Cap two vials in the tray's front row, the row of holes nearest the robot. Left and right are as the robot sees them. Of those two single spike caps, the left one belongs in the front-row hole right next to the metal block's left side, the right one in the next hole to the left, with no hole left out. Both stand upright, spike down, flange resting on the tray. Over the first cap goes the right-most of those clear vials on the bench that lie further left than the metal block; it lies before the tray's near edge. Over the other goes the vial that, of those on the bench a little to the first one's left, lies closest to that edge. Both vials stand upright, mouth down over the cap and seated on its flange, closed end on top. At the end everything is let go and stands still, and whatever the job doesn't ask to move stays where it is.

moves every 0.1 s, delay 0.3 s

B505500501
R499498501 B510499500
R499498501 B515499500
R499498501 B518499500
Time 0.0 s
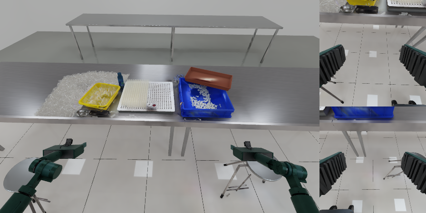C543 R620694380501568573600501497080e621641254 L383691382500567574600499502080e382641256 E500543

B519498500
B519498500
B519497500
B519497500
B519497500
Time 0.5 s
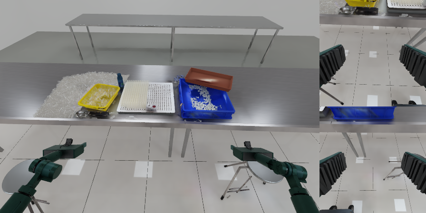C543 R618699373502568573600501497080e617646247 L381696377500567574600499501080e379645250 E500543

B519497500
B519498500
B519498500
B519498500
B519497500
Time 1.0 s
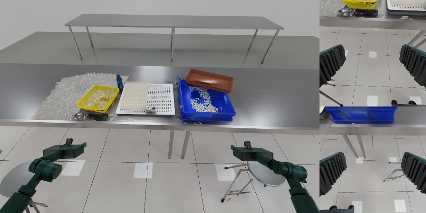C543 R619697375501568573600501498080e621644249 L382694375499567574600499503080e382643248 E500543

B519497500
B519497500
B519497500
B519497500
B519497500
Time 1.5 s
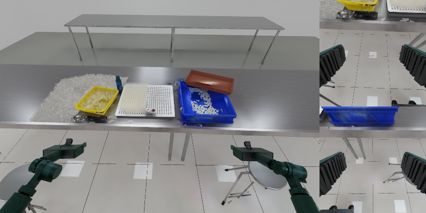C543 R616696377501568573600501498080e618643251 L379693377499567574600499502080e379642250 E500543

B519498500
B519498500
B519498500
B519497500
B519497500
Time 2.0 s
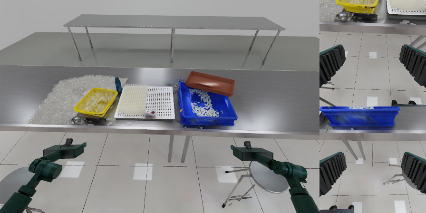C543 R617697378501568573600501498080e619645253 L380695379499567574600499503080e380644252 E500543

B519497500
B519497500
B519498500
B519498500
B519498500
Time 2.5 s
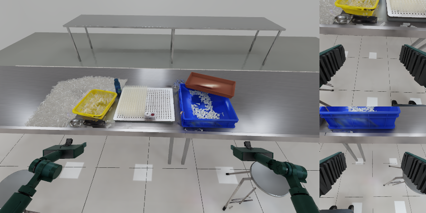C543 R617696368501568573600501498080e619643243 L380693369499567574600499503080e381642242 E500543

B519497500
B519497500
B519497500
B519497500
B519497500
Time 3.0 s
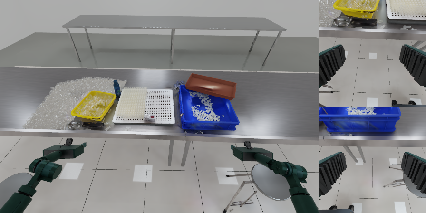C543 R619697376501568573600501497080e620644250 L382694378499567574600499502080e381643251 E500543

B519497500
B519498500
B519498500
B518498500
B518497500
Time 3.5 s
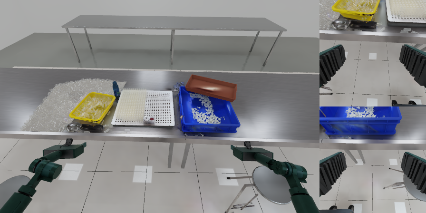C543 R621698375501568573600501498080e622645250 L384695377499567574600499502080e383645250 E500543

B518497500
B519497500
B519497500
B519498500
B519498500
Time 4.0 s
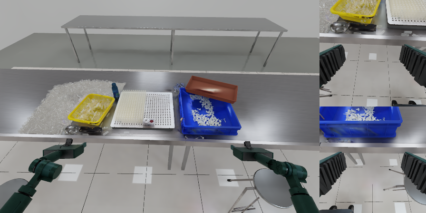C543 R620698372501568573600501498080e621646246 L383696373499567574600499502080e383645246 E500543

B519498500
B519497500
B519497500
B519497500
B519497500
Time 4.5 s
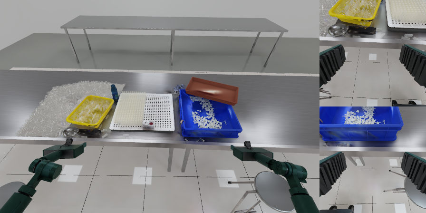C543 R618698374501568573600501498080e619645248 L380695375499567574600499502080e380645248 E500543

B519497500
B519497500
B519498500
B519498500
B519498500
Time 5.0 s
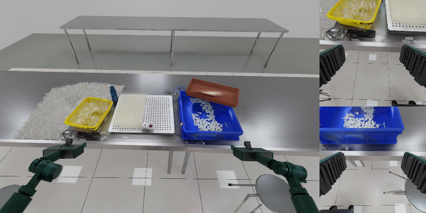C543 R617704375501568573600501498080e618651249 L380701376499567574600499502080e380651249 E500543

B519497500
B519497500
B519497500
B519497500
B519498500
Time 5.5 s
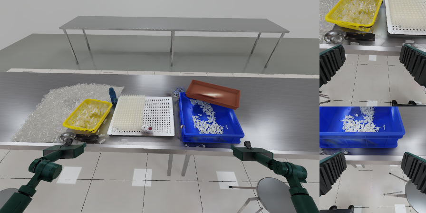C542 R623692376502568573600501497080e623639250 L386689378500567574600499502080e384639252 E500543

B519498500
B519498500
B519497500
B519497500
B519497500
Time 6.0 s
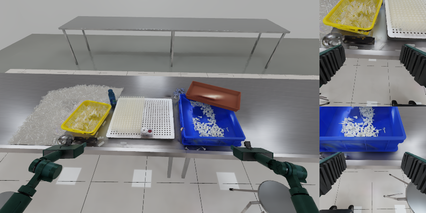C543 R622697372501568573600501498080e622644246 L385694374499567574600499502080e384644247 E500543

B519497500
B519497500
B519497500
B519498500
B519498500
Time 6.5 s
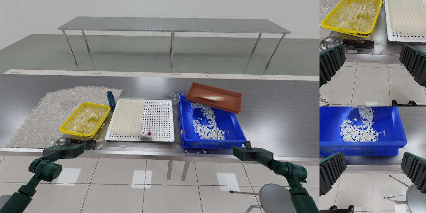C543 R618697374501568573600501498080e618645248 L381695376499567574600499502080e380644249 E500543

B519498500
B519497500
B519497500
B519497500
B519497500
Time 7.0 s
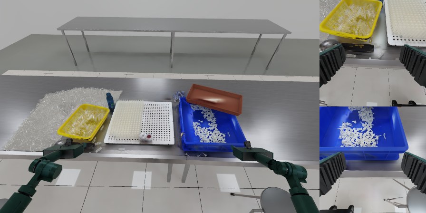C543 R617695374501568573600501498080e618642249 L380692376499567574600499502080e380642249 E500543

B519498500
B519498500
B519498500
B519497500
B519497500
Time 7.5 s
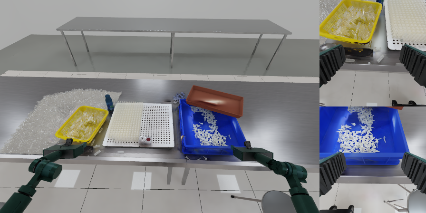C543 R618698376501568573600501498080e619645250 L381695376499567574600499502080e380645250 E500543

B519497500
B519497500
B519497500
B519497500
B519498500
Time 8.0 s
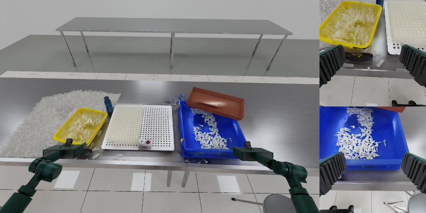C543 R619695376501568573600501498080e620643251 L382693378499567574600499502080e382642251 E500543

B519498500
B519498500
B519497500
B519497500
B518497500
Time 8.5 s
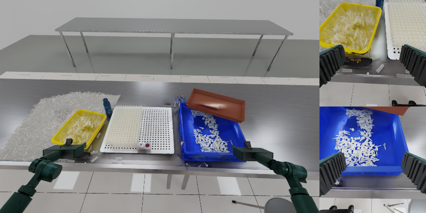C543 R620701373500568573600501499080e622648247 L383698372499567574600499503080e384648246 E500543

B518497500
B519498500
B519498500
B519498500
B519497500
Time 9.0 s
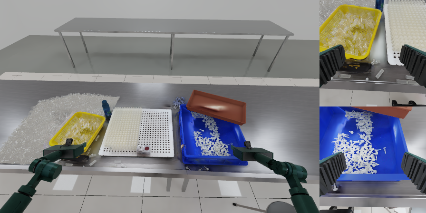C543 R619693377501568573600501498080e620640252 L381690378499567574600499503080e382640251 E500543

B519497500
B519497500
B519497500
B519497500
B519497500
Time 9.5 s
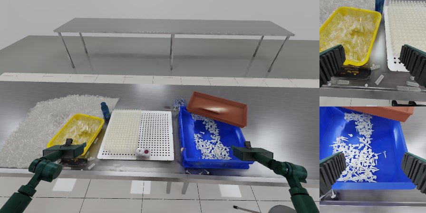C543 R615695375501568573600501498080e616642250 L378692376499567574600499503080e378641249 E500543

B519498500
B519498500
B519498500
B519497500
B519497500
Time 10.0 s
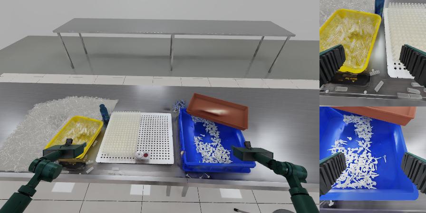C542 R619696375501568573600501498080e620643249 L382693376499567574600499502080e382642250 E500543

B519497500
B519497500
B519498500
B519498500
B519498500
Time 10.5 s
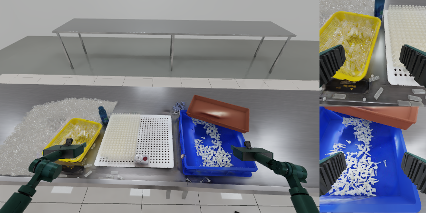C542 R621698372502568573600501497080e620645247 L384695376500567574600499501080e382644250 E500543

B519497500
B519497500
B519497500
B519497500
B519497500
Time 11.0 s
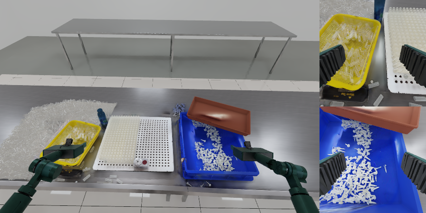C543 R617696372502568573600501497080e617644246 L380694375500567574600499502080e379643248 E500543

B518497500
B519498500
B519498500
B519498500
B519497500
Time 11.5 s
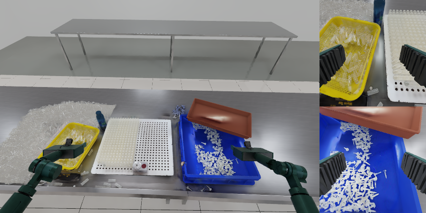C543 R619698373501568573600501498080e620646248 L382696374499567574600499502080e381645248 E500543

B519497500
B519497500
B519497500
B519497500
B519498500
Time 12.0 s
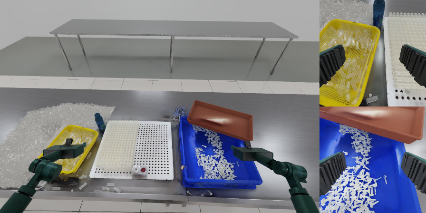C543 R617699373501568573600501498080e619646247 L380696373499567574600499503080e381645246 E500543

B519498500
B519498500
B519497500
B519497500
B519497500
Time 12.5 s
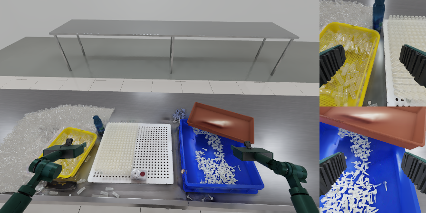C543 R620696373501568573600501498080e621644248 L383694374499567574600499502080e383643247 E500543

B519497500
B519497500
B519498500
B519498500
B519498500
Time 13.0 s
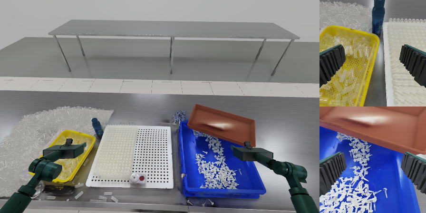C543 R619697365503568573600501495080e616645240 L382694373501567574600499500080e378644246 E500543

B518497500
B518497500
B514498500
B509498500
hold
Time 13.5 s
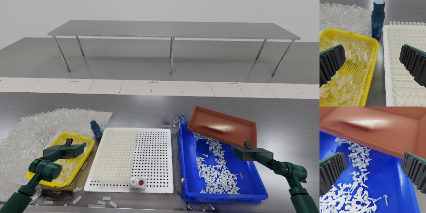C543 R618696375501568573600501498080e618644249 L380694377499567574600499502080e380643250 E500543

hold
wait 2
R499494498498500500500 L508496491498500500500
R497489496495500500500 L516493481497500500500
R494481493492500500500 L526488468495501500500
R492474491490500500500 L534486457492501500500
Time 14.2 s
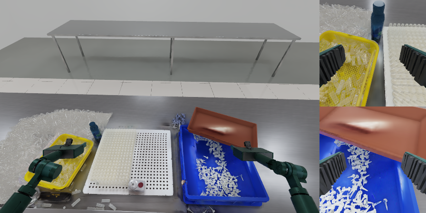C543 R619698372501569573600501498080e620646247 L383695373499567574600499502080e383645246 E500543

R491468489488499500500 L539485453491500500500
R490465487486499500500 L540485453491500500500
R490462488486500500500 L540484451491501500500
R489461488485500500500 L539484451491501500500e516496482
R489462486485499500500 L540483452492500500500e512496485
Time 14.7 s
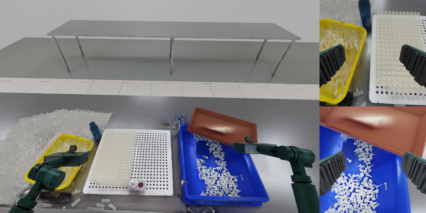C543 R615685367500581558600501499080e618645257 L399688354499576565600499502080e391645237 E500543

R489462488486499500500 L540483453492501501500
R489463488486500500500 L538484453491501501500
R489461488486500499500 L539483452491500500500e519495492
R491467490488499499500 L538483453492500500500e513496495
R492473492490499500500 L535485457492501501500
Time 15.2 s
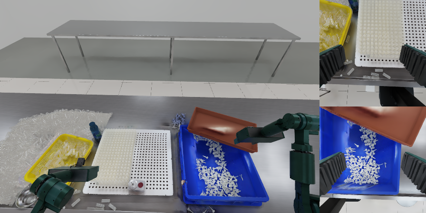C543 R609665359499594533600501499080e617639281 L420679328499585552600500501080e403643228 E500543

R494480495493500500500 L525489468494500500500
R496486497496500500500 L518492479497500500500e502500504
R498493498 L508496489e493503508
Re505498502 L501499498
Re505499500
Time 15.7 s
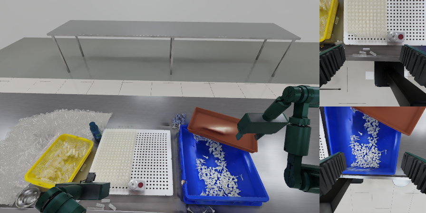C543 R604651355500599515600500500080e615629299 L438672306500592540600500500080e414640224 E500543

hold
hold
hold
R500507500e500507500 L500507500e501507501
R500514499e500514500 L500514500e501514501
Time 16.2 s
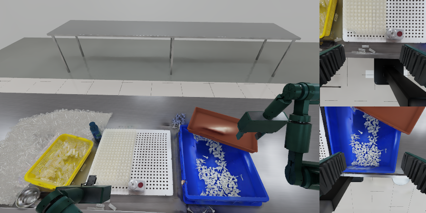C543 R604650354500599514600500500080e616627301 L439672304500592539600500500080e412641225 E500543

R500518500e500517500 L500517500e500518501
R500518500e500517500 L500517500e500517501
R500518500e500517500 L500518500e500517500
R500518500e500517500 L500518500e500518500
R500517500e500517500 L500518500e501518501
R500517500e500517500 L500518500e501518501
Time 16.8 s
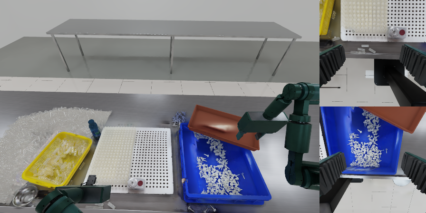C543 R604650356500599514600500501080e616627303 L439671305499592539600500501080e413641225 E500543

R500518500e500517500 L500518500e500517501
R500518500e500517500 L501517500e500517501
R500518500e500517500 L500517500e501517501
R501517500e501517500 L500518500e501517500
R500517500e500517501 L500518500e500517500
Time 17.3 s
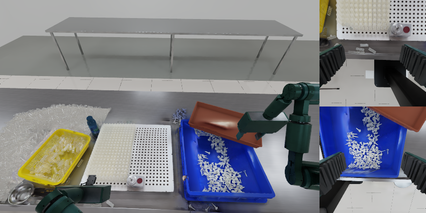C543 R602649358500599514600500502080e614626305 L437670306499592539600501502080e411640226 E500543

R500518500e500517500 L500518500e500518501
R500518500e500517500 L500518500e501518501
R500518500e500517500 L500517500e501517500
R500518500e500517500 L501517500e501517501
R500517500e500517501 L500518500e500517501
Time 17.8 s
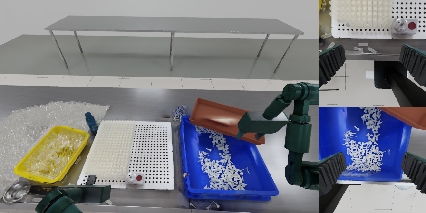C543 R602647357500599514600500501080e614625303 L437669305499592539600501501080e411638226 E500543

R500518500e500517500 L500518500e500518500
R500518500e500517500 L500518500e500517500
R500517500e500517500 L500518500e500517500
R500511500e500511501 L500512500e500512501
R500506500e500505500 L500505500e501506501
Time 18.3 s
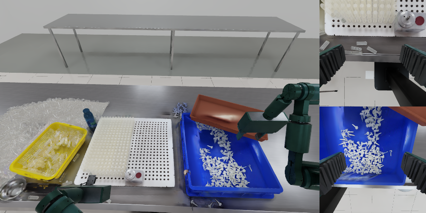C543 R600650355500599514600500501080e612627302 L435671304499592539600501501080e409640225 E500543

R500503500e500503501 L500502500e501503501
R501503500e500503502 L500503500e502504501
R501503500e500504502 L500503500e502505501
R500502500e500504503 L500503500e503506502
R500503500e501503502 L501503500e502505501
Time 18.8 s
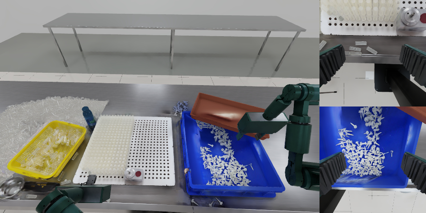C543 R605651356500599514600500500080e617628303 L440672307499592540600501500080e412641228 E500543

R500503500e501502501 L500502500e501503501
R500503500e500503501 L500503500e502504501
R500502500e500503502 L500503500e502505501
R500502500e500504503 L500503500e503506502
R500504500e500504501 L500503500e501505501
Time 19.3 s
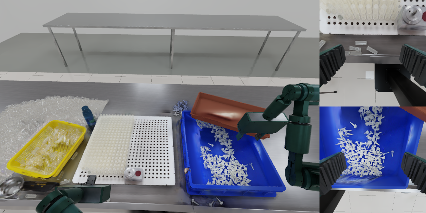C543 R602649357500599514600500501080e614626303 L437670306499592539600501501080e410639227 E500543

R500503500e500503501 L500503500e501504501
R500503500e500503502 L500503500e502504501
R500502501e500504502 L500503500e503505501
R500502500e500504503 L500503500e503506502
R500503500e500503501 L501502500e501504501
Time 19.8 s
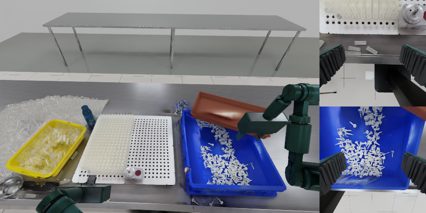C543 R602649357500599514600500501080e614626303 L437670307499592540600501501080e410639227 E500543

Re500501500 Le501501501
Re500500501 Le501501500
Re500500501 Le501501500
Re500500501 Le500501500
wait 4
R497502503498509501460
R493504506497517501460
R487506510496527501460
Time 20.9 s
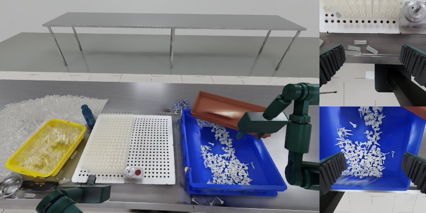C543 R602649356500599514600500500080e612626303 L436671307499592539600501500080e409640227 E500543

R484508514495536502460
R481508516495540503465
R479509516495542503476
R479509516497541503488
R480509516498541503500
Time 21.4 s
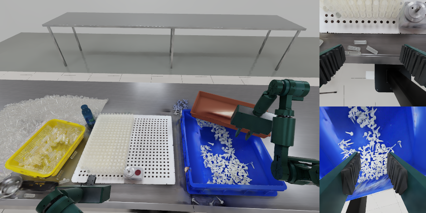C543 R597652361503600506588501453031e600623306 L436671307499592539600501500080e409640227 E500543

R480509516499542502500
R480509516499542501500
R480510516501542501500
R479509517503541500500
R480510517505541499500
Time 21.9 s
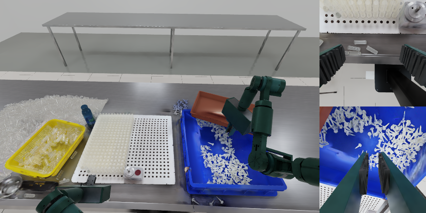C543 R587658370500600500526500403014e580615310 L436671307499592539600501500080e409640227 E500543

R481510517507541499500
R486517513506529499500e490502492
R491523509504517499500e502508494
R497532506502508500500
R501538504500502500500
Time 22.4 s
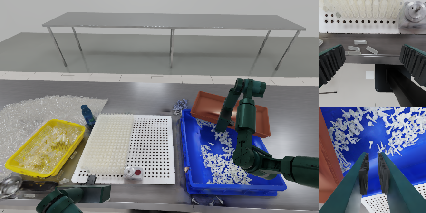C543 R576663379503600507451508413013e566609308 L436671307499592539600501500080e409640227 E500543

R502540504
R503542504
R503534503e516511499
R502525502e515509500
R501514501
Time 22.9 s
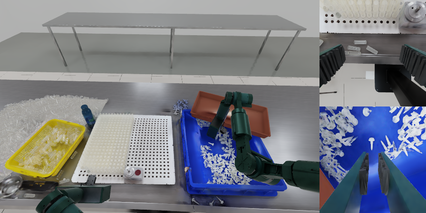C543 R575682382505599509442510420013e569613306 L436671307499592539600501500080e409640227 E500543

R501503501
hold
hold
R501510502502498499500
R502521504503496499500
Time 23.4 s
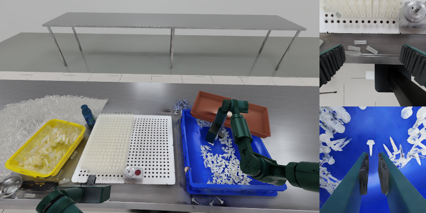C543 R576691382505599509441510420013e573616306 L436671307499592539600501500080e409640227 E500543

R502520503501497499500
R502514503
R501512502
R501511502
R500506501501500500486
R500501500501500500486e504503498
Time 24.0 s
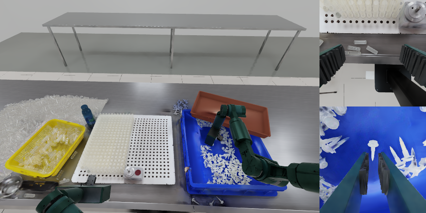C543 R577699384506599511445513418013e575617306 L436671307499592539600501500080e409640227 E500543

R500500500500499500495
hold
hold
hold
hold
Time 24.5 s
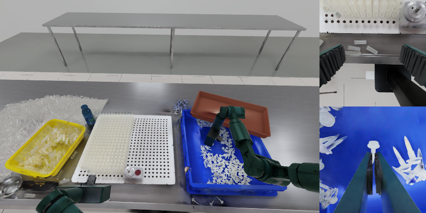C543 R577701384506599512445514418004e577618306 L436671307499592539600501500080e409640227 E500543

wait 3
R499488499 L503499501500502500460
R499476497 L507498501500504500460
R497460494 L511497502500506499460e489506520
R496447492 L514496503500508499467e486508526
R495443492 L517494504500510500478
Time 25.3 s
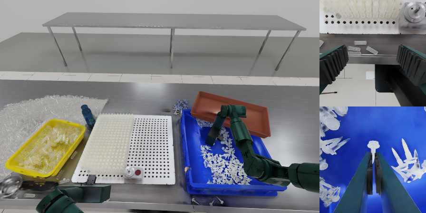C543 R577697384506599512445513418004e576618305 L437670307499592539600501499066e409640229 E500543

R495442492500498500496 L520493504500511500489
R489458488498485500496e503498504 L524492505501513500500e498503527
R485474483496474500496e511503503 L526491506501515500500e496503532
R483488480494465500496 L527491506501515500500
R480496478494459500496 L527491506501515499500
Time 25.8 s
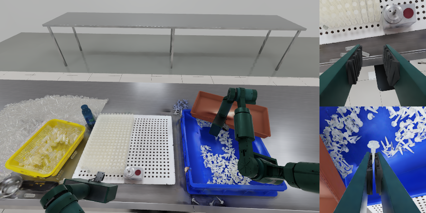C543 R574670380505599512450513415004e571616305 L446667308508592539598500481029e407642239 E500543

R480499478494458500496 L526491505500515499500e503499529
R480499477494457500496 L527491505500514499500e502498533
R480498478496456499496 L527491506501514500500
R480499478498456499496 L527490506501515500500
R480499478499457500496 L526490506501515500500
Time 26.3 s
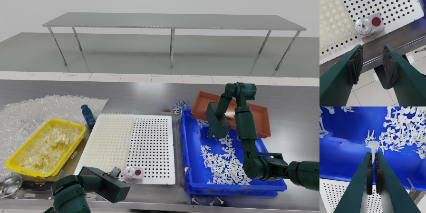C543 R564664369500600503519503402004e577618305 L461662311519591535589499454028e409642253 E500543

R481499479499457500496 L527491506501515499500e503493531
R481499478501457500496 L527491506500515499500e501492535
R481499479502458500496 L525491506500514500500
R481499479507458501496 L527490505501515500500
R481499481512459503496 L527490505501515499500
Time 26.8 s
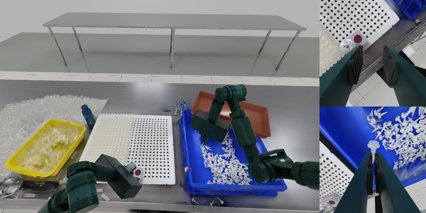C543 R553663357499600500586501449004e582621304 L475658314529591530573499431028e413639268 E500543

R482500480515459504496 L528490506501515499500e502486533
R482499480517461505496 L527491505501514499500e501484536
R482500479517460506496 L525491507501514500500
R482500480517460506496 L526491506500514500500
R482500480514461509496e543510484 L522495505500512500500
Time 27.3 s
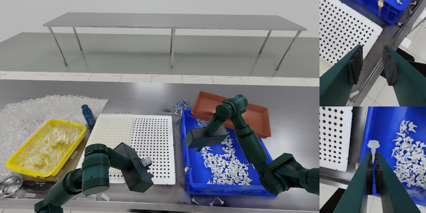C543 R543662348491599515598506519004e591627299 L489653316537590522553499415028e416634281 E500543

R482500479511461512496 L520497504501510499500e499486524
R482500479508461515496 L516500503501507499500e495487523
R483500479506461515496 L512501502500505500500
R483499480505461516496 L509506503500503500500
R482498479504461516496 L508509502
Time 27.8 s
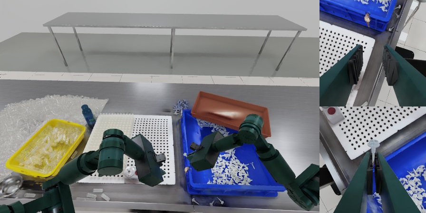C543 R531661336454586522548503588004e614633290 L502650318541590513530500405028e419626294 E500543

R480503481503467513496 L507512502e495496508
R477507483502473511496 L506512502e493496510
R479512489501486506496 L504509502
R481514494 L503507501
R489509497 L501504500
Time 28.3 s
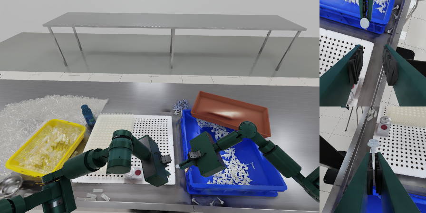C543 R521662325429569487479498598004e625630292 L507655319542590511526500403028e418623298 E500543

R498502499 Le498498504
Le498497505
hold
hold
hold
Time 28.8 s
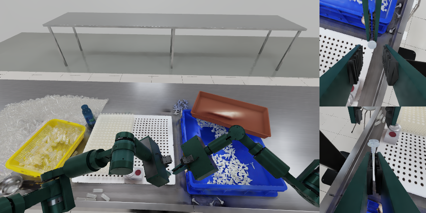C543 R515666322428567481472496596004e620631292 L507657320542590511527500404028e417623299 E500543

L502505501
L504509502
L504509501
L504509501e497497506
L504508501e497495508
L502506502
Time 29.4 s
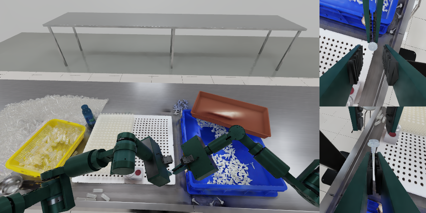C543 R515666323428567481472496596004e620631292 L508659321542590512527500404028e416623299 E500543

L501503501500501500473
L501501500500501500473
L500501500500500500482
L500500500500500500486
L500500500500500500486
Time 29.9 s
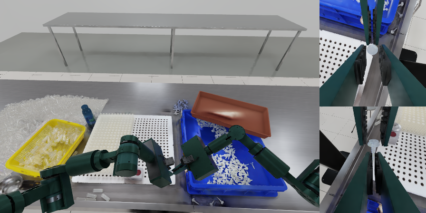C543 R515666322428567481472497596004e620631292 L510662321542590511526500403018e416622301 E500543

L500500500500500500486
hold
hold
hold
hold
R500501500500500500514
R500501500500500500510
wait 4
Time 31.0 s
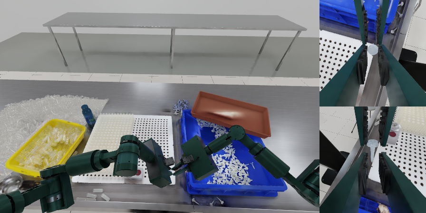C543 R515666323428567481472496596014e620631292 L510662321542590511526500403016e416622301 E500543

hold
R509491503 L493495499499497500490
R519482505 L486490499498495501490
R537484509500509496500 L468499503493484502490
R552488513499518492500 L452509506488474502490
R561497514498524489500 L445512505486471503490
R566504515498529486500 L442513505485468503490
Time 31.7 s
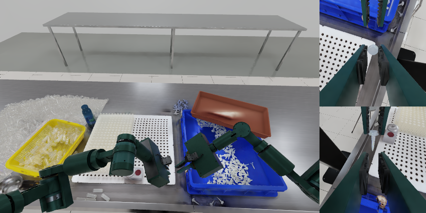C543 R518662324428566481472496596014e623630293 L507660320541591511529499404016e415622301 E500543

R566506515497530485500 L442513506486468503490
R567505514497530484500 L441514506485468503490
R565504514496529485500 L442513505485469503490
R566503514494528485500 L442512505485469503490
R567504514492529486500 L450514505487472503490
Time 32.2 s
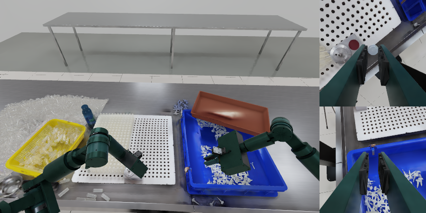C543 R554660332444582513525502597014e647624286 L475666324530595507580479443016e401631294 E500543

R566504514491529487500 L460516505490477502490
R565503514490529488500e514482510 L477521505494486501490
R566502514489529488500e512482511 L492526505497493501490
R565502513488529488500 L501524504
R564502513487530489500 L504522503
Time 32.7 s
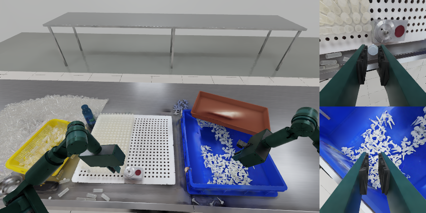C543 R589662339478595521573502569014e657617287 L450673327524597499597476494016e390635287 E500543

R552509510489524491500 L503512501
R541515508492519493500 L500503500
R525527505496511496500
R511537502499503498500
R505543499
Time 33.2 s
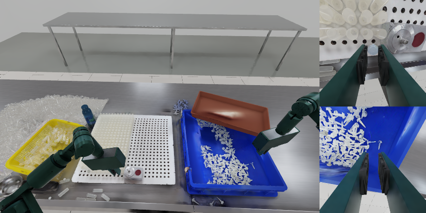C543 R622665346505600504597494525014e660611292 L449683329523597498597477500016e388636284 E500543

R503545499
R502536498
R502528498
R501515500
R500505500
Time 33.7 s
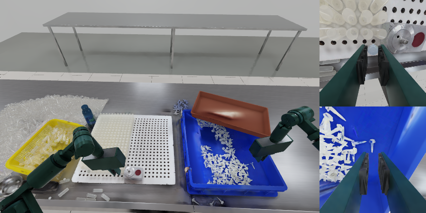C543 R627683347508600501598492518014e658615289 L449683329523597498597477500016e388636284 E500543

hold
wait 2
R500508500 L501505501
R500516500 L502510501
R500517500 L503510501
R500515500 L503509500
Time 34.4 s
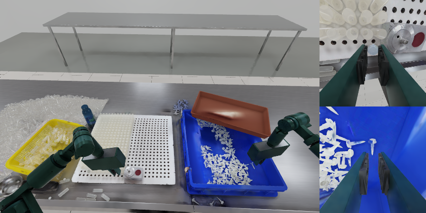C543 R628691347508600500598492518014e656618286 L449683329524597498597476499016e388636284 E500543

R500512500 L502508500
R501510499 L502509500
R501508499 L502509500
R500508500 L502508500
R500505500499500500486 L501504500
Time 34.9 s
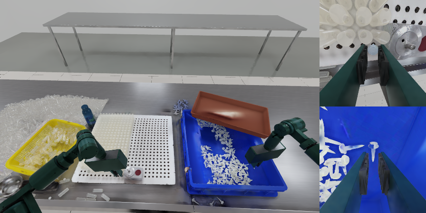C543 R628698347508600501598492518014e654620285 L451688329524597498597476499016e388637283 E500543

R500502500500500500486 L500501499
R500500500500500500495 L500501500
hold
hold
hold
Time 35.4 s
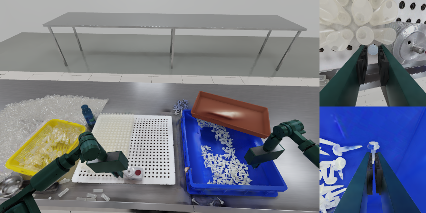C543 R628701347508600500598492518004e654621285 L451691329524597498597476499016e388637282 E500543

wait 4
L500500500500500500514
hold
L500500500500500500496
L500500500500500500489
L500500500500500500495
hold
hold
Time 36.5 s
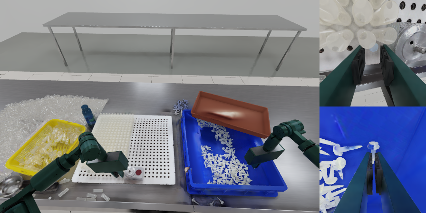C543 R628701347508600500598492518004e654621285 L451691329523597498597477499020e388637282 E500543

hold
R499488500 L497495499
R498474501 L494489498
R497456501 L494484498
R496443501 L494480498
R494441501501499500496 L494473498500501500500
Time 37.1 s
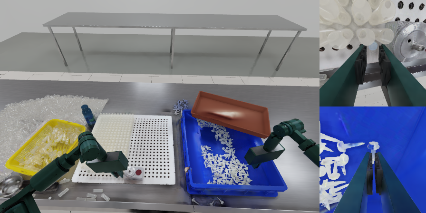C543 R628700346508600499598492519004e654621285 L451690329523597498597477499018e388637282 E500543

R491441500 L494466498501502500500
R475457497505490504496 L507467497504509499509
R458474494509481508496 L520471496507515499509
R445489489511475510496 L531477495509520498500
R438496487513472511496 L540481495511524497500
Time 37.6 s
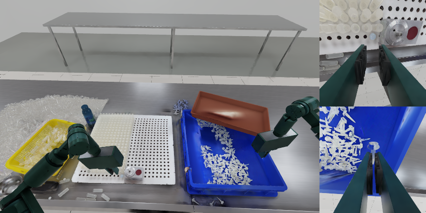C543 R625671346508600500598492519004e658612292 L448677327523597498597477497018e388636285 E500543

R436497486512471511496 L542482494511525498500
R436498486511471511496 L542481494512525498500
R435498486510472512496 L543481495512525497500
R435498485509472512496 L543481494511525497500
R435497485508471513496 L543481494512525498500e524489511
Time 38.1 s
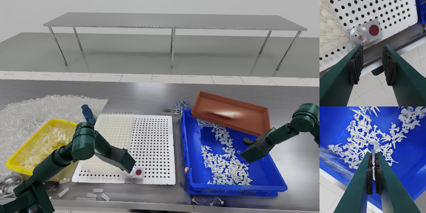C543 R592663341482596521576500565004e658616288 L466664324527596506585478452027e397631293 E500543

R436497485506472514496 L542482494512525498500e523488511
R435497485505472515496 L541482494511524497500
R434496485504472515496 L541482494511524497500
R435496485502471515496 L534489496509519498500
R434495485501471515496 L527496497506513499500
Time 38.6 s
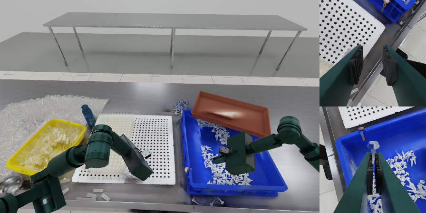C543 R557662333449585516530501595004e649623286 L489654321536593511552490415027e408625299 E500543

R439500486500476513496 L519506499503507500500
R442505487500479511496 L514514501502504500500e501497503
R460510490500489506496 L509515502e497499503
R475513493 L507513502
R488508497 L504508501
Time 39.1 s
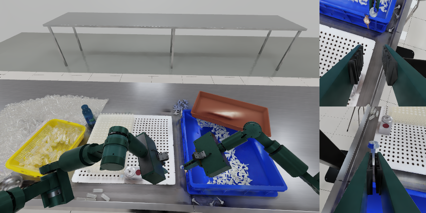C543 R524662325428568486479498598004e631629292 L505652320542590511527500404027e415620303 E500543

R497502499 L501502500
hold
hold
hold
L503505500
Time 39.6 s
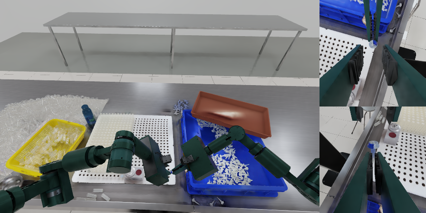C543 R514666322427566481473498596004e621631293 L507657320541590511526500403027e415620303 E500543

L505510501
L505511501
L505510501
L504509501
L503508501e497497504
L502504500500500500474e497497505
L501501500500500500474
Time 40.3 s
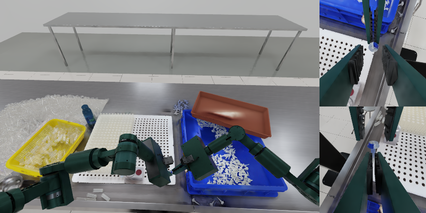C543 R514666322427566481473498596004e621631293 L509661321541590511526500403027e415621302 E500543

L500500500500500500483
L500500500500500500486
L500500500500500500486
L500500500500500500486
hold
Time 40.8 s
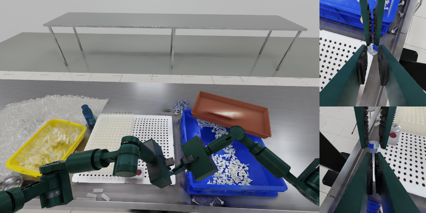C543 R514666322427566481473498596004e621631293 L510663321542590512526501403015e415620303 E500543

hold
hold
hold
R500501500500500500514
R500500500500500500512
R500500500500500500507
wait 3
R506494502 L493495500499497500490
R513488503 L485490499498495500490
R524483504 L466498502493484503490
R532478504 L450507506489473505490
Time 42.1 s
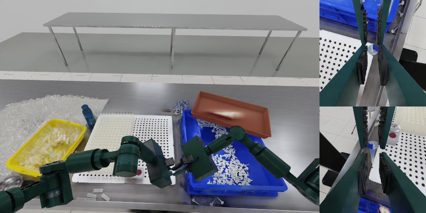C543 R514666322427566481473498596016e621631293 L510663321542590512526501403015e415620303 E500543

R536482500500500500533 L444511506488469505490
R538487495500500500533 L442512506487468505490
R528491495500500499524 L441512506487469506490
R520494496500500499513 L440512506487468506490
R510498499 L440512506487468505490
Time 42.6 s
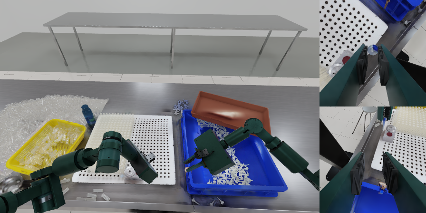C543 R527656324427565482473497596025e632627294 L491663322532594512559490420015e407625301 E500543

R502500500 L441512505487468505490
R500500500 L449513505489472505490
L456515505490476505490
L473521505494485503490e492508488
L488526504497493501490e495508487
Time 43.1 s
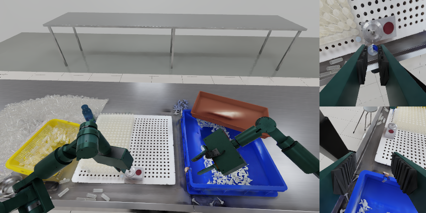C543 R536653322427566482473497596049e640624292 L458668326518598503595484473015e395631295 E500543

L498525503499497500490
L501522504
L501513502
L500504500
hold
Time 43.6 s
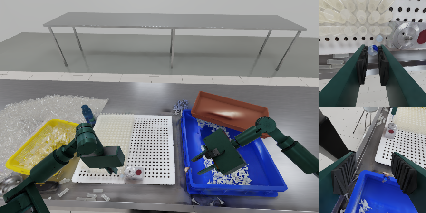C543 R536653322427566482473497596049e640624292 L446680328514599497599486499015e389634289 E500543

hold
L500505501
L501511503
L501511502
L501510500
L501510500
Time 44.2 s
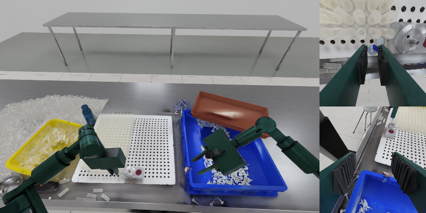C543 R536653322427566482473497596049e640624292 L447684329514599497599486499015e389634288 E500543

L501510500
L501510500
L501510500
L500506499
hold
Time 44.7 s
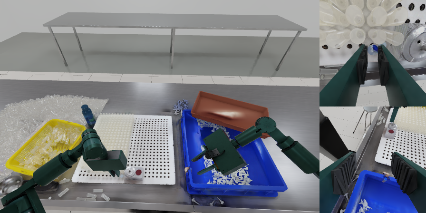C543 R536653322427566482473497596049e640624292 L447689330514599497599486499015e389635287 E500543

hold
hold
hold
L500500500500500500514
L501500500500500500505
hold
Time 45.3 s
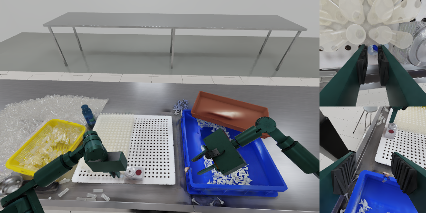C543 R536653322427566482473497596049e640624292 L447691329513599497599487499015e389635286 E500543

hold
hold
hold
hold
L497492499
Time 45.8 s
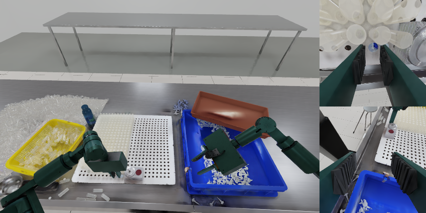C543 R536653322427566482473497596049e640624292 L447691329513599497599487499021e388635286 E500543

L494483498
L494472497
L494462498
L494467495501512501500
L493476491502523503500
L493490488503533504500
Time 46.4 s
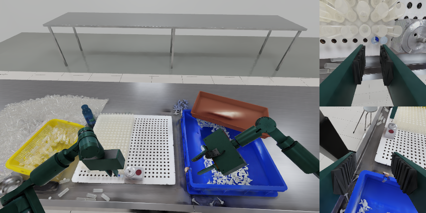C543 R536653322427566482473497596049e640624292 L445682328513599497599487499021e388634288 E500543

L495502487504540504500
L494505486504541504500
L494506486504542505500
L494506487503542504500e492497504
L494506486502543503500e489497502
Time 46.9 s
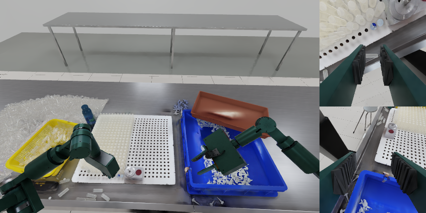C543 R536653322427566482473497596049e640624292 L442675322505600497583494445021e385631294 E500543

L495506485501542501500
L495505486500542500500
L494505486500542500500
L494506486500542500500
L495510489500534500500
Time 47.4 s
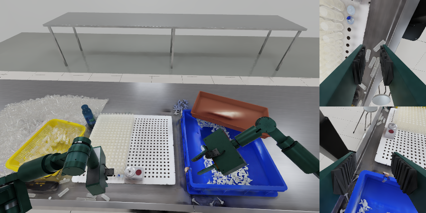C543 R536653322427566482473497596049e640624292 L439678315499600500516500401021e378628297 E500543

L496514491500527500500
L498521494500516500500e494505491
L499528498500506500500e496509487
L499528498
L499524499
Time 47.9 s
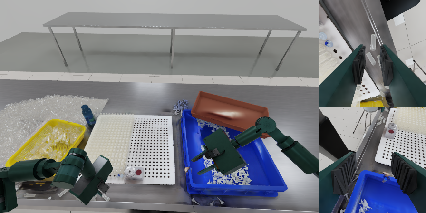C543 R536653322427566482473497596049e640624292 L437682309499600500455499411021e371624299 E500543

L500513499
L500504500
hold
hold
hold
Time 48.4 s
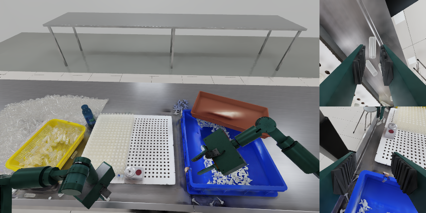C543 R536653322427566482473497596049e640624292 L436694308499600500450499413021e370627294 E500543

L499507500500500500480
L498514500500500500480
L498514499500500500489
L498512499
L499510500
L500508500
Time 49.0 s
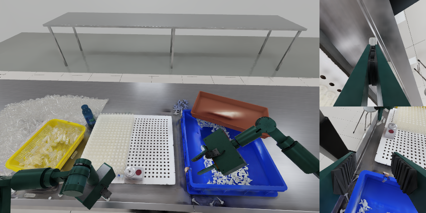C543 R536653322427566482473497596049e640624292 L436697308500600500450500413000e369627294 E500543

L501504502
L503501505
L504501507
L504501507
L503501506
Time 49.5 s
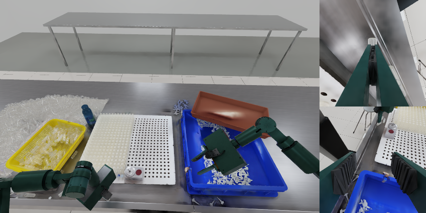C543 R536653322427566481473497596049e640624292 L436701309500600500450500414000e369628293 E500543

L503501507
L504501507
L504501507
L502497504 B501500493
L500492502 B501500492
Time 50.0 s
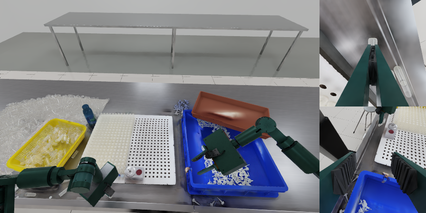C543 R536653322427566482473497596049e640624292 L438701312500600500450500414000e371627294 E500543

L502492499500500500522 B501500491
L505494496500500500522 B501500490
L505494496500500500516 B501500490
L505494496500500500505 B501500495
L503497498
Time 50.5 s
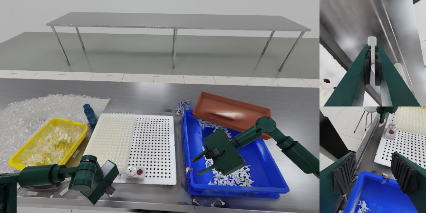C543 R536653322427566482473497596049e640624292 L439699313499600500450499413012e373627296 E500543

hold
hold
hold
L501507499
L501514498
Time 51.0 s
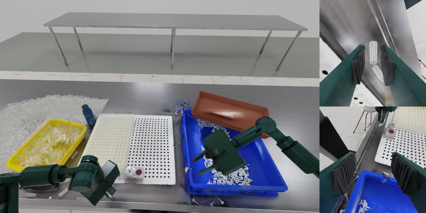C543 R536653322427566482473497596049e640624292 L440697312499600500450500413023e374627296 E500543

L501513498
L500510499
L500509500
L500509500
L500505500500500500487
L500501500500500500487
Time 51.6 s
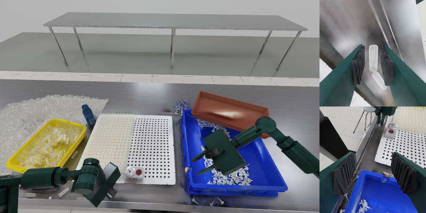C543 R536653322427566482473497596049e640624292 L440701311499600500451500413023e374628295 E500543

L500500500500500500494
L500500500500500500495
L500501500500500500495
hold
L500500500500500500504
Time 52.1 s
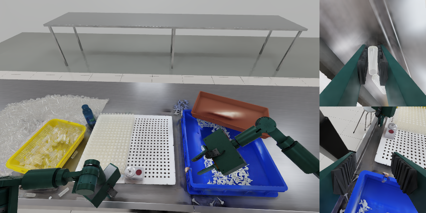C543 R536653322427566482473497596049e640624292 L440704311499600500451499413014e374628294 E500543

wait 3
L501488500
L500476500
L500462502500498498500
L501453502499497496500
L503465504498491488500
L505479506497485481500
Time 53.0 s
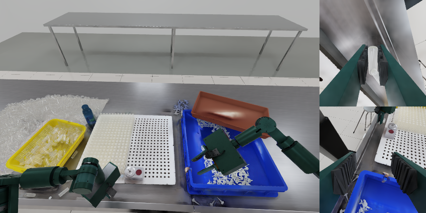C543 R536653322427566482473497596049e640624292 L441697311500600500451500413014e373628295 E500543

L504487507495481476500
L504492507494479473500
L502494507494478472500e457506446
L503494507494478472500e464506441
L502495507496478472500
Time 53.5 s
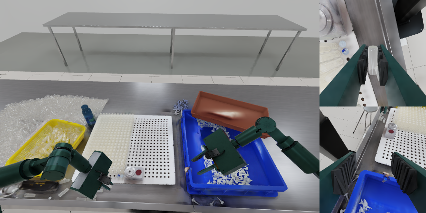C543 R536653322427566481473497596049e640624292 L444682314532595498475506403014e359626288 E500543

L503495506499479473500
L502494507504479473500
L502493507509478473500
L502494506510477474500
L504492505508483478500
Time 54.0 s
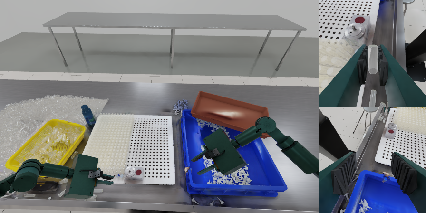C543 R536653322427566481473497596049e640624292 L446678318571569512513504401014e342628260 E500543

L500497504505487485500
L499500508505487486500e552523447
L500496506505488486500e568526439
L503493503506483480500
L507500506506486482500
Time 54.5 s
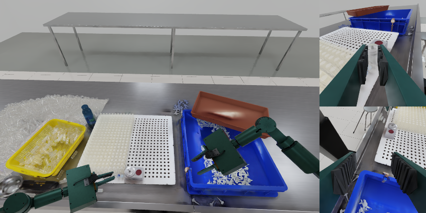C543 R536653322427566482473497596049e640624292 L448674323583528549548509413014e344628236 E500543

L509505507503490485500
L508510510502495493500
L507515509
L505510504
L502501502
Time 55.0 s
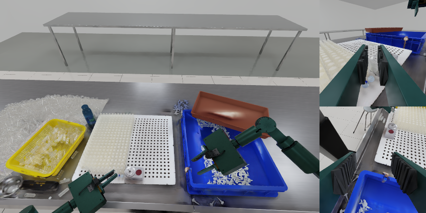C543 R536653322427566481473497596049e640624292 L449674326574502567567502426014e378638216 E500543

hold
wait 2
L500504501
L499509503
L499510504
L500509504
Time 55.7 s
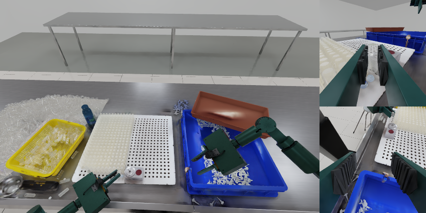C543 R536653322427566481473497596049e640624292 L452679328574501568568500426014e382640219 E500543

L501508503
L502507503
L501503502
hold
hold
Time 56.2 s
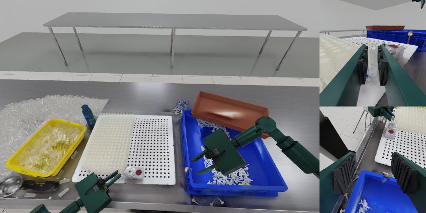C543 R536653322427566481473497596049e640624292 L452684329574501568568500426014e384641223 E500543

hold
L501502500
L502504501
L502504501
L501504501
L500503501
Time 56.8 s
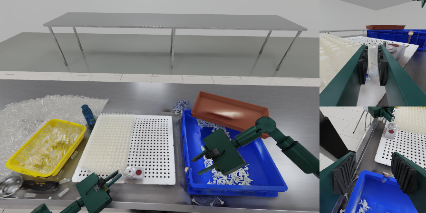C543 R536653322427566481473497596049e640624292 L452684330574501568568500426014e385641224 E500543

hold
hold
hold
L500500500501500500514
hold
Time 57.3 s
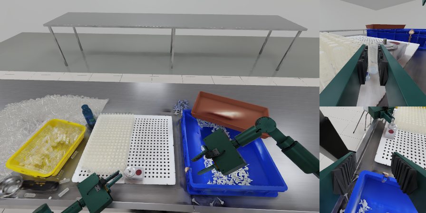C543 R536653322427566481473497596049e640624292 L452686330574501568568500426014e385642225 E500543

L500500500500500500496
L500500500500500500488
L500501500500500500495
hold
hold
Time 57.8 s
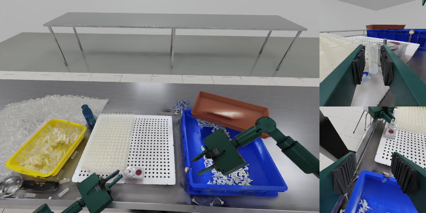C543 R536653322427566481473497596049e640624292 L452686330574500568568501426022e386642225 E500543

hold
L496499495
L491497491
L488491488
L486486487
L483484485495504507509
L481483485491507515509
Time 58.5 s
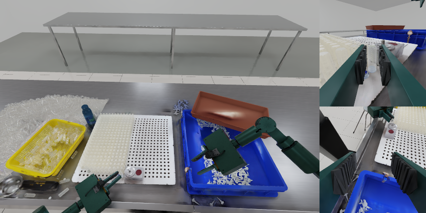C543 R536653322427566481473497596049e640624292 L450684328573500568568501427018e382641223 E500543

L484496490488511521500
L489501493490510518500
L492505491494509514500
L497502493494509512500e485494512
L490500503496506514500e519509483
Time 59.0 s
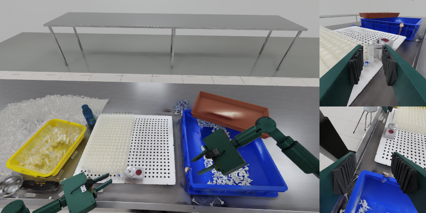C543 R536653322427566481473497596049e640624292 L443678322578522559560500420027e357632219 E500543

L482504503488509525500e525517499
L479507497482515536500e513517543
L476503501486516541493
L479502499489518541493
L481500502493518539500
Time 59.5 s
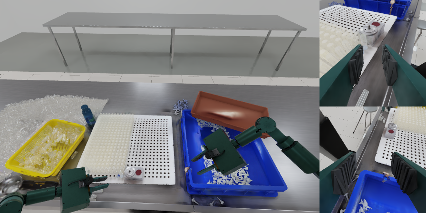C543 R536653322427566481473497596049e640624292 L439679317574557535543500410027e347629234 E500543

L482498501494518539500
L486502502495515533500
L491508500496512525500
L494518500498507515500
L498526501499503506500
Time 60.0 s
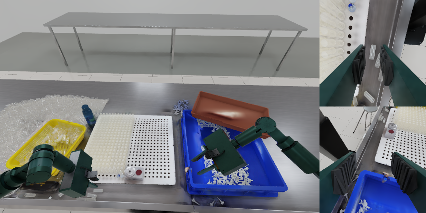C543 R536653322427566482473497596049e640624292 L427681317518598504510502401021e359633276 E500543

L499526500
L500523500
L499514499
L499504499
hold
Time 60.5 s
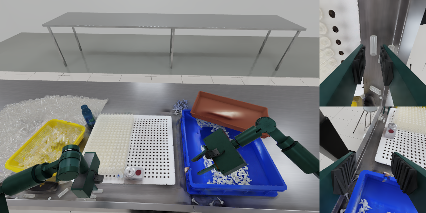C543 R536653322427566481473497596049e640624292 L425692317499600500501500400021e368632284 E500543

hold
L499507500500500500480
L498514500500500500480
L498515500500501500489
L498512500
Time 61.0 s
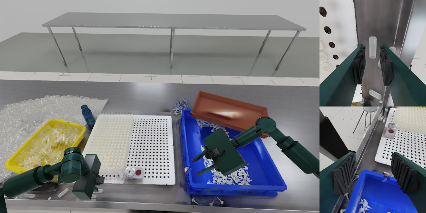C543 R536653322427566481473497596049e640624292 L425694316499600499501499400017e367633283 E500543

L499510500
L499508500
L502504499
L504501497
L505501497
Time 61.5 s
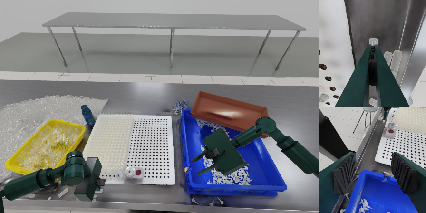C543 R536653322427566481473497596049e640624292 L425700316499600500500500400000e367633281 E500543

L505501497
L505501497
L506501496
L504496497
L502492498
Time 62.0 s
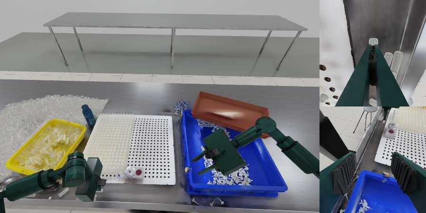C543 R536653322427566481473497596049e640624292 L425701317498600501500501400000e368634281 E500543

L505490500500500500522
L509488501500500500522
L507492501500500500516
L502498500
hold
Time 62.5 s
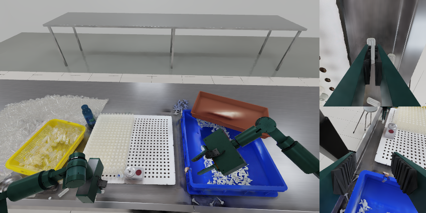C543 R536653322427566481473497596049e640624292 L428698314498600500499500400012e369634282 E500543

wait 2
L501508501
L501515501500499500500
L501513501
L501510500
L500509500
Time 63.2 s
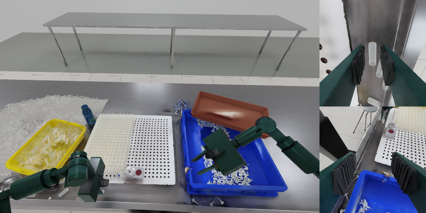C543 R536653322427566481473497596049e640624292 L430698315499600500501500400023e371634282 E500543

L500509500
L500505500500500500487
L500501500500500500487
L500500500500500500493
L501500500500500500495
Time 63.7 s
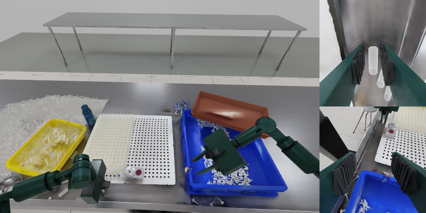C543 R536653322427566481473497596049e640624292 L430704315499600500501500400019e371635281 E500543

hold
hold
L500500500500500500504
hold
hold
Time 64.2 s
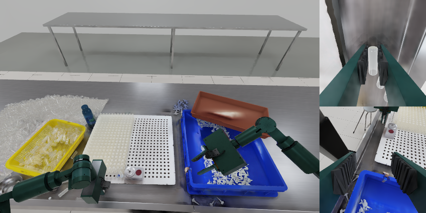C543 R536653322427566481473497596049e640624292 L430704315499600500501500400014e371635281 E500543

hold
L500488500
L500476500
L500463501501499497500
L502453502501498495500
L505464504503493486500
L507477506505489477500
L505487506505487472500
L507491507506486469500
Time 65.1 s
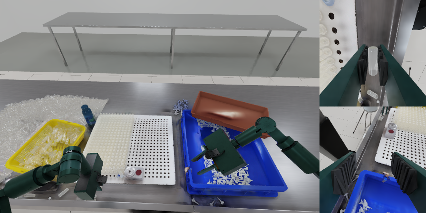C543 R536653322427566482473497596049e640624292 L432687315507600501504501400014e369634281 E500543

L506493507507485468500
L506493506507485468500
L506494504510485469500
L506493506513485471500e496492431
L506491507515485472500
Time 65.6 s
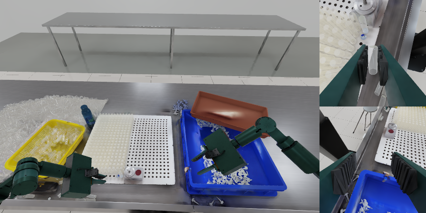C543 R536653322427566481473497596049e640624292 L436680320552583518527504404014e350633257 E500543

L513487502513490474500
L502495504508490484500
L496508506504491490500
L499499506507492486500
L506487507513488475500e610535442
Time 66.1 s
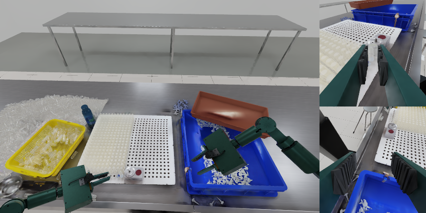C543 R536653322427566481473497596049e640624292 L442674323579535551552505415014e345628229 E500543

L508493507511488476500e601528465
L510502507508490482500e571518492
L511513506503497493500
L510515508
L505509505
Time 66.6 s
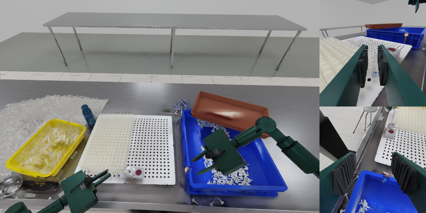C543 R536653322427566481473497596049e640624292 L442674326576508565565503424014e371636216 E500543

L501502501
hold
hold
L503506501
L505511501
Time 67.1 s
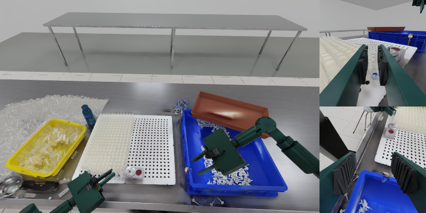C543 R536653322427566481473497596049e640624292 L445679329574501568568500426014e380640221 E500543

L505511502
L504510503
L502505502
hold
hold
hold
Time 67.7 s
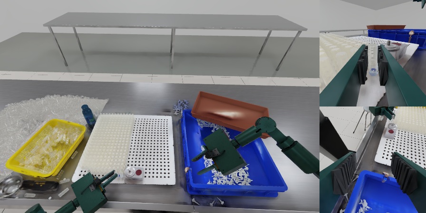C543 R536653322427566481473497596049e640624292 L447684330574501568568500426014e383641223 E500543

L501502501
L502504502
L502504501
L501504501
L500502501
hold
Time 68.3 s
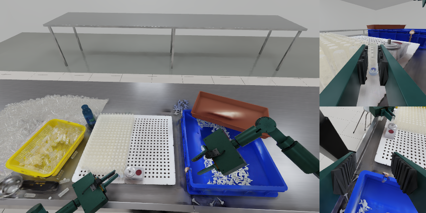C543 R536653322427566481473497596049e640624292 L448685330574501568568501426014e383642224 E500543

hold
hold
L500501500500500500514
hold
L500500500500500500496
L500500500500500500488
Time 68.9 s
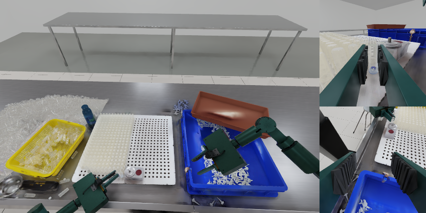C543 R536653322427566481473497596049e640624292 L448686330574501568568501426014e384642225 E500543

L500500500500500500495
hold
hold
hold
L496499496
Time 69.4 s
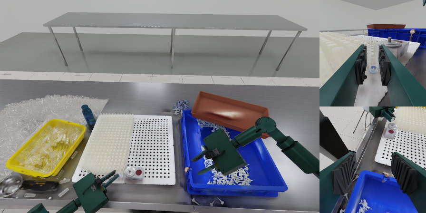C543 R536653322427566481473497596049e640624292 L448686330574501568568500426018e384642225 E500543

L492498492
L490494490
L489490489
L484482485
L480476481
L482483482500500500540
L486491485500500500540
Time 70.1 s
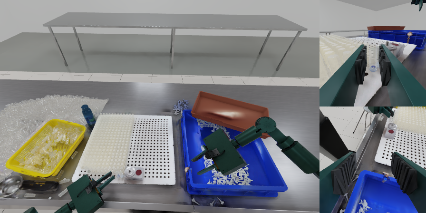C543 R536653322427566481473497596049e640624292 L444683327574500568568501426018e381640220 E500543

L492496493500500500540
L497499498500500500533
L500501500500500500521
L500501500500500500510
hold
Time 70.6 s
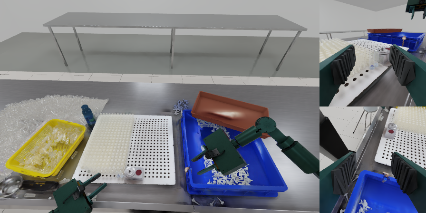C543 R536653322427566481473497596049e640624292 L437675319574500568568500426055e375635211 E500543

hold
hold
hold
hold
hold
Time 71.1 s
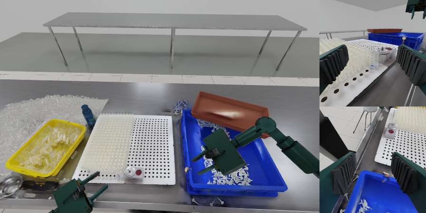C543 R536653322427566481473497596049e640624292 L437675319574500568568500426071e375635211 E500543

hold
hold
hold
hold
hold
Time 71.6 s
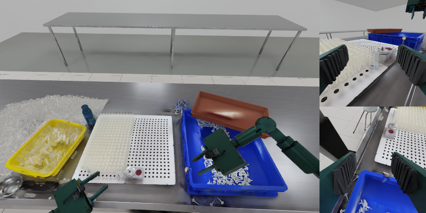C543 R536653322427566481473497596049e640624292 L437675319574500568568500426071e375635211 E500543

hold
hold
hold
hold
hold
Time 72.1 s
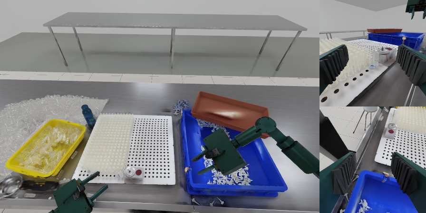C543 R536653322427566481473497596049e640624292 L437675319574500568568500426071e375635211 E500543

done
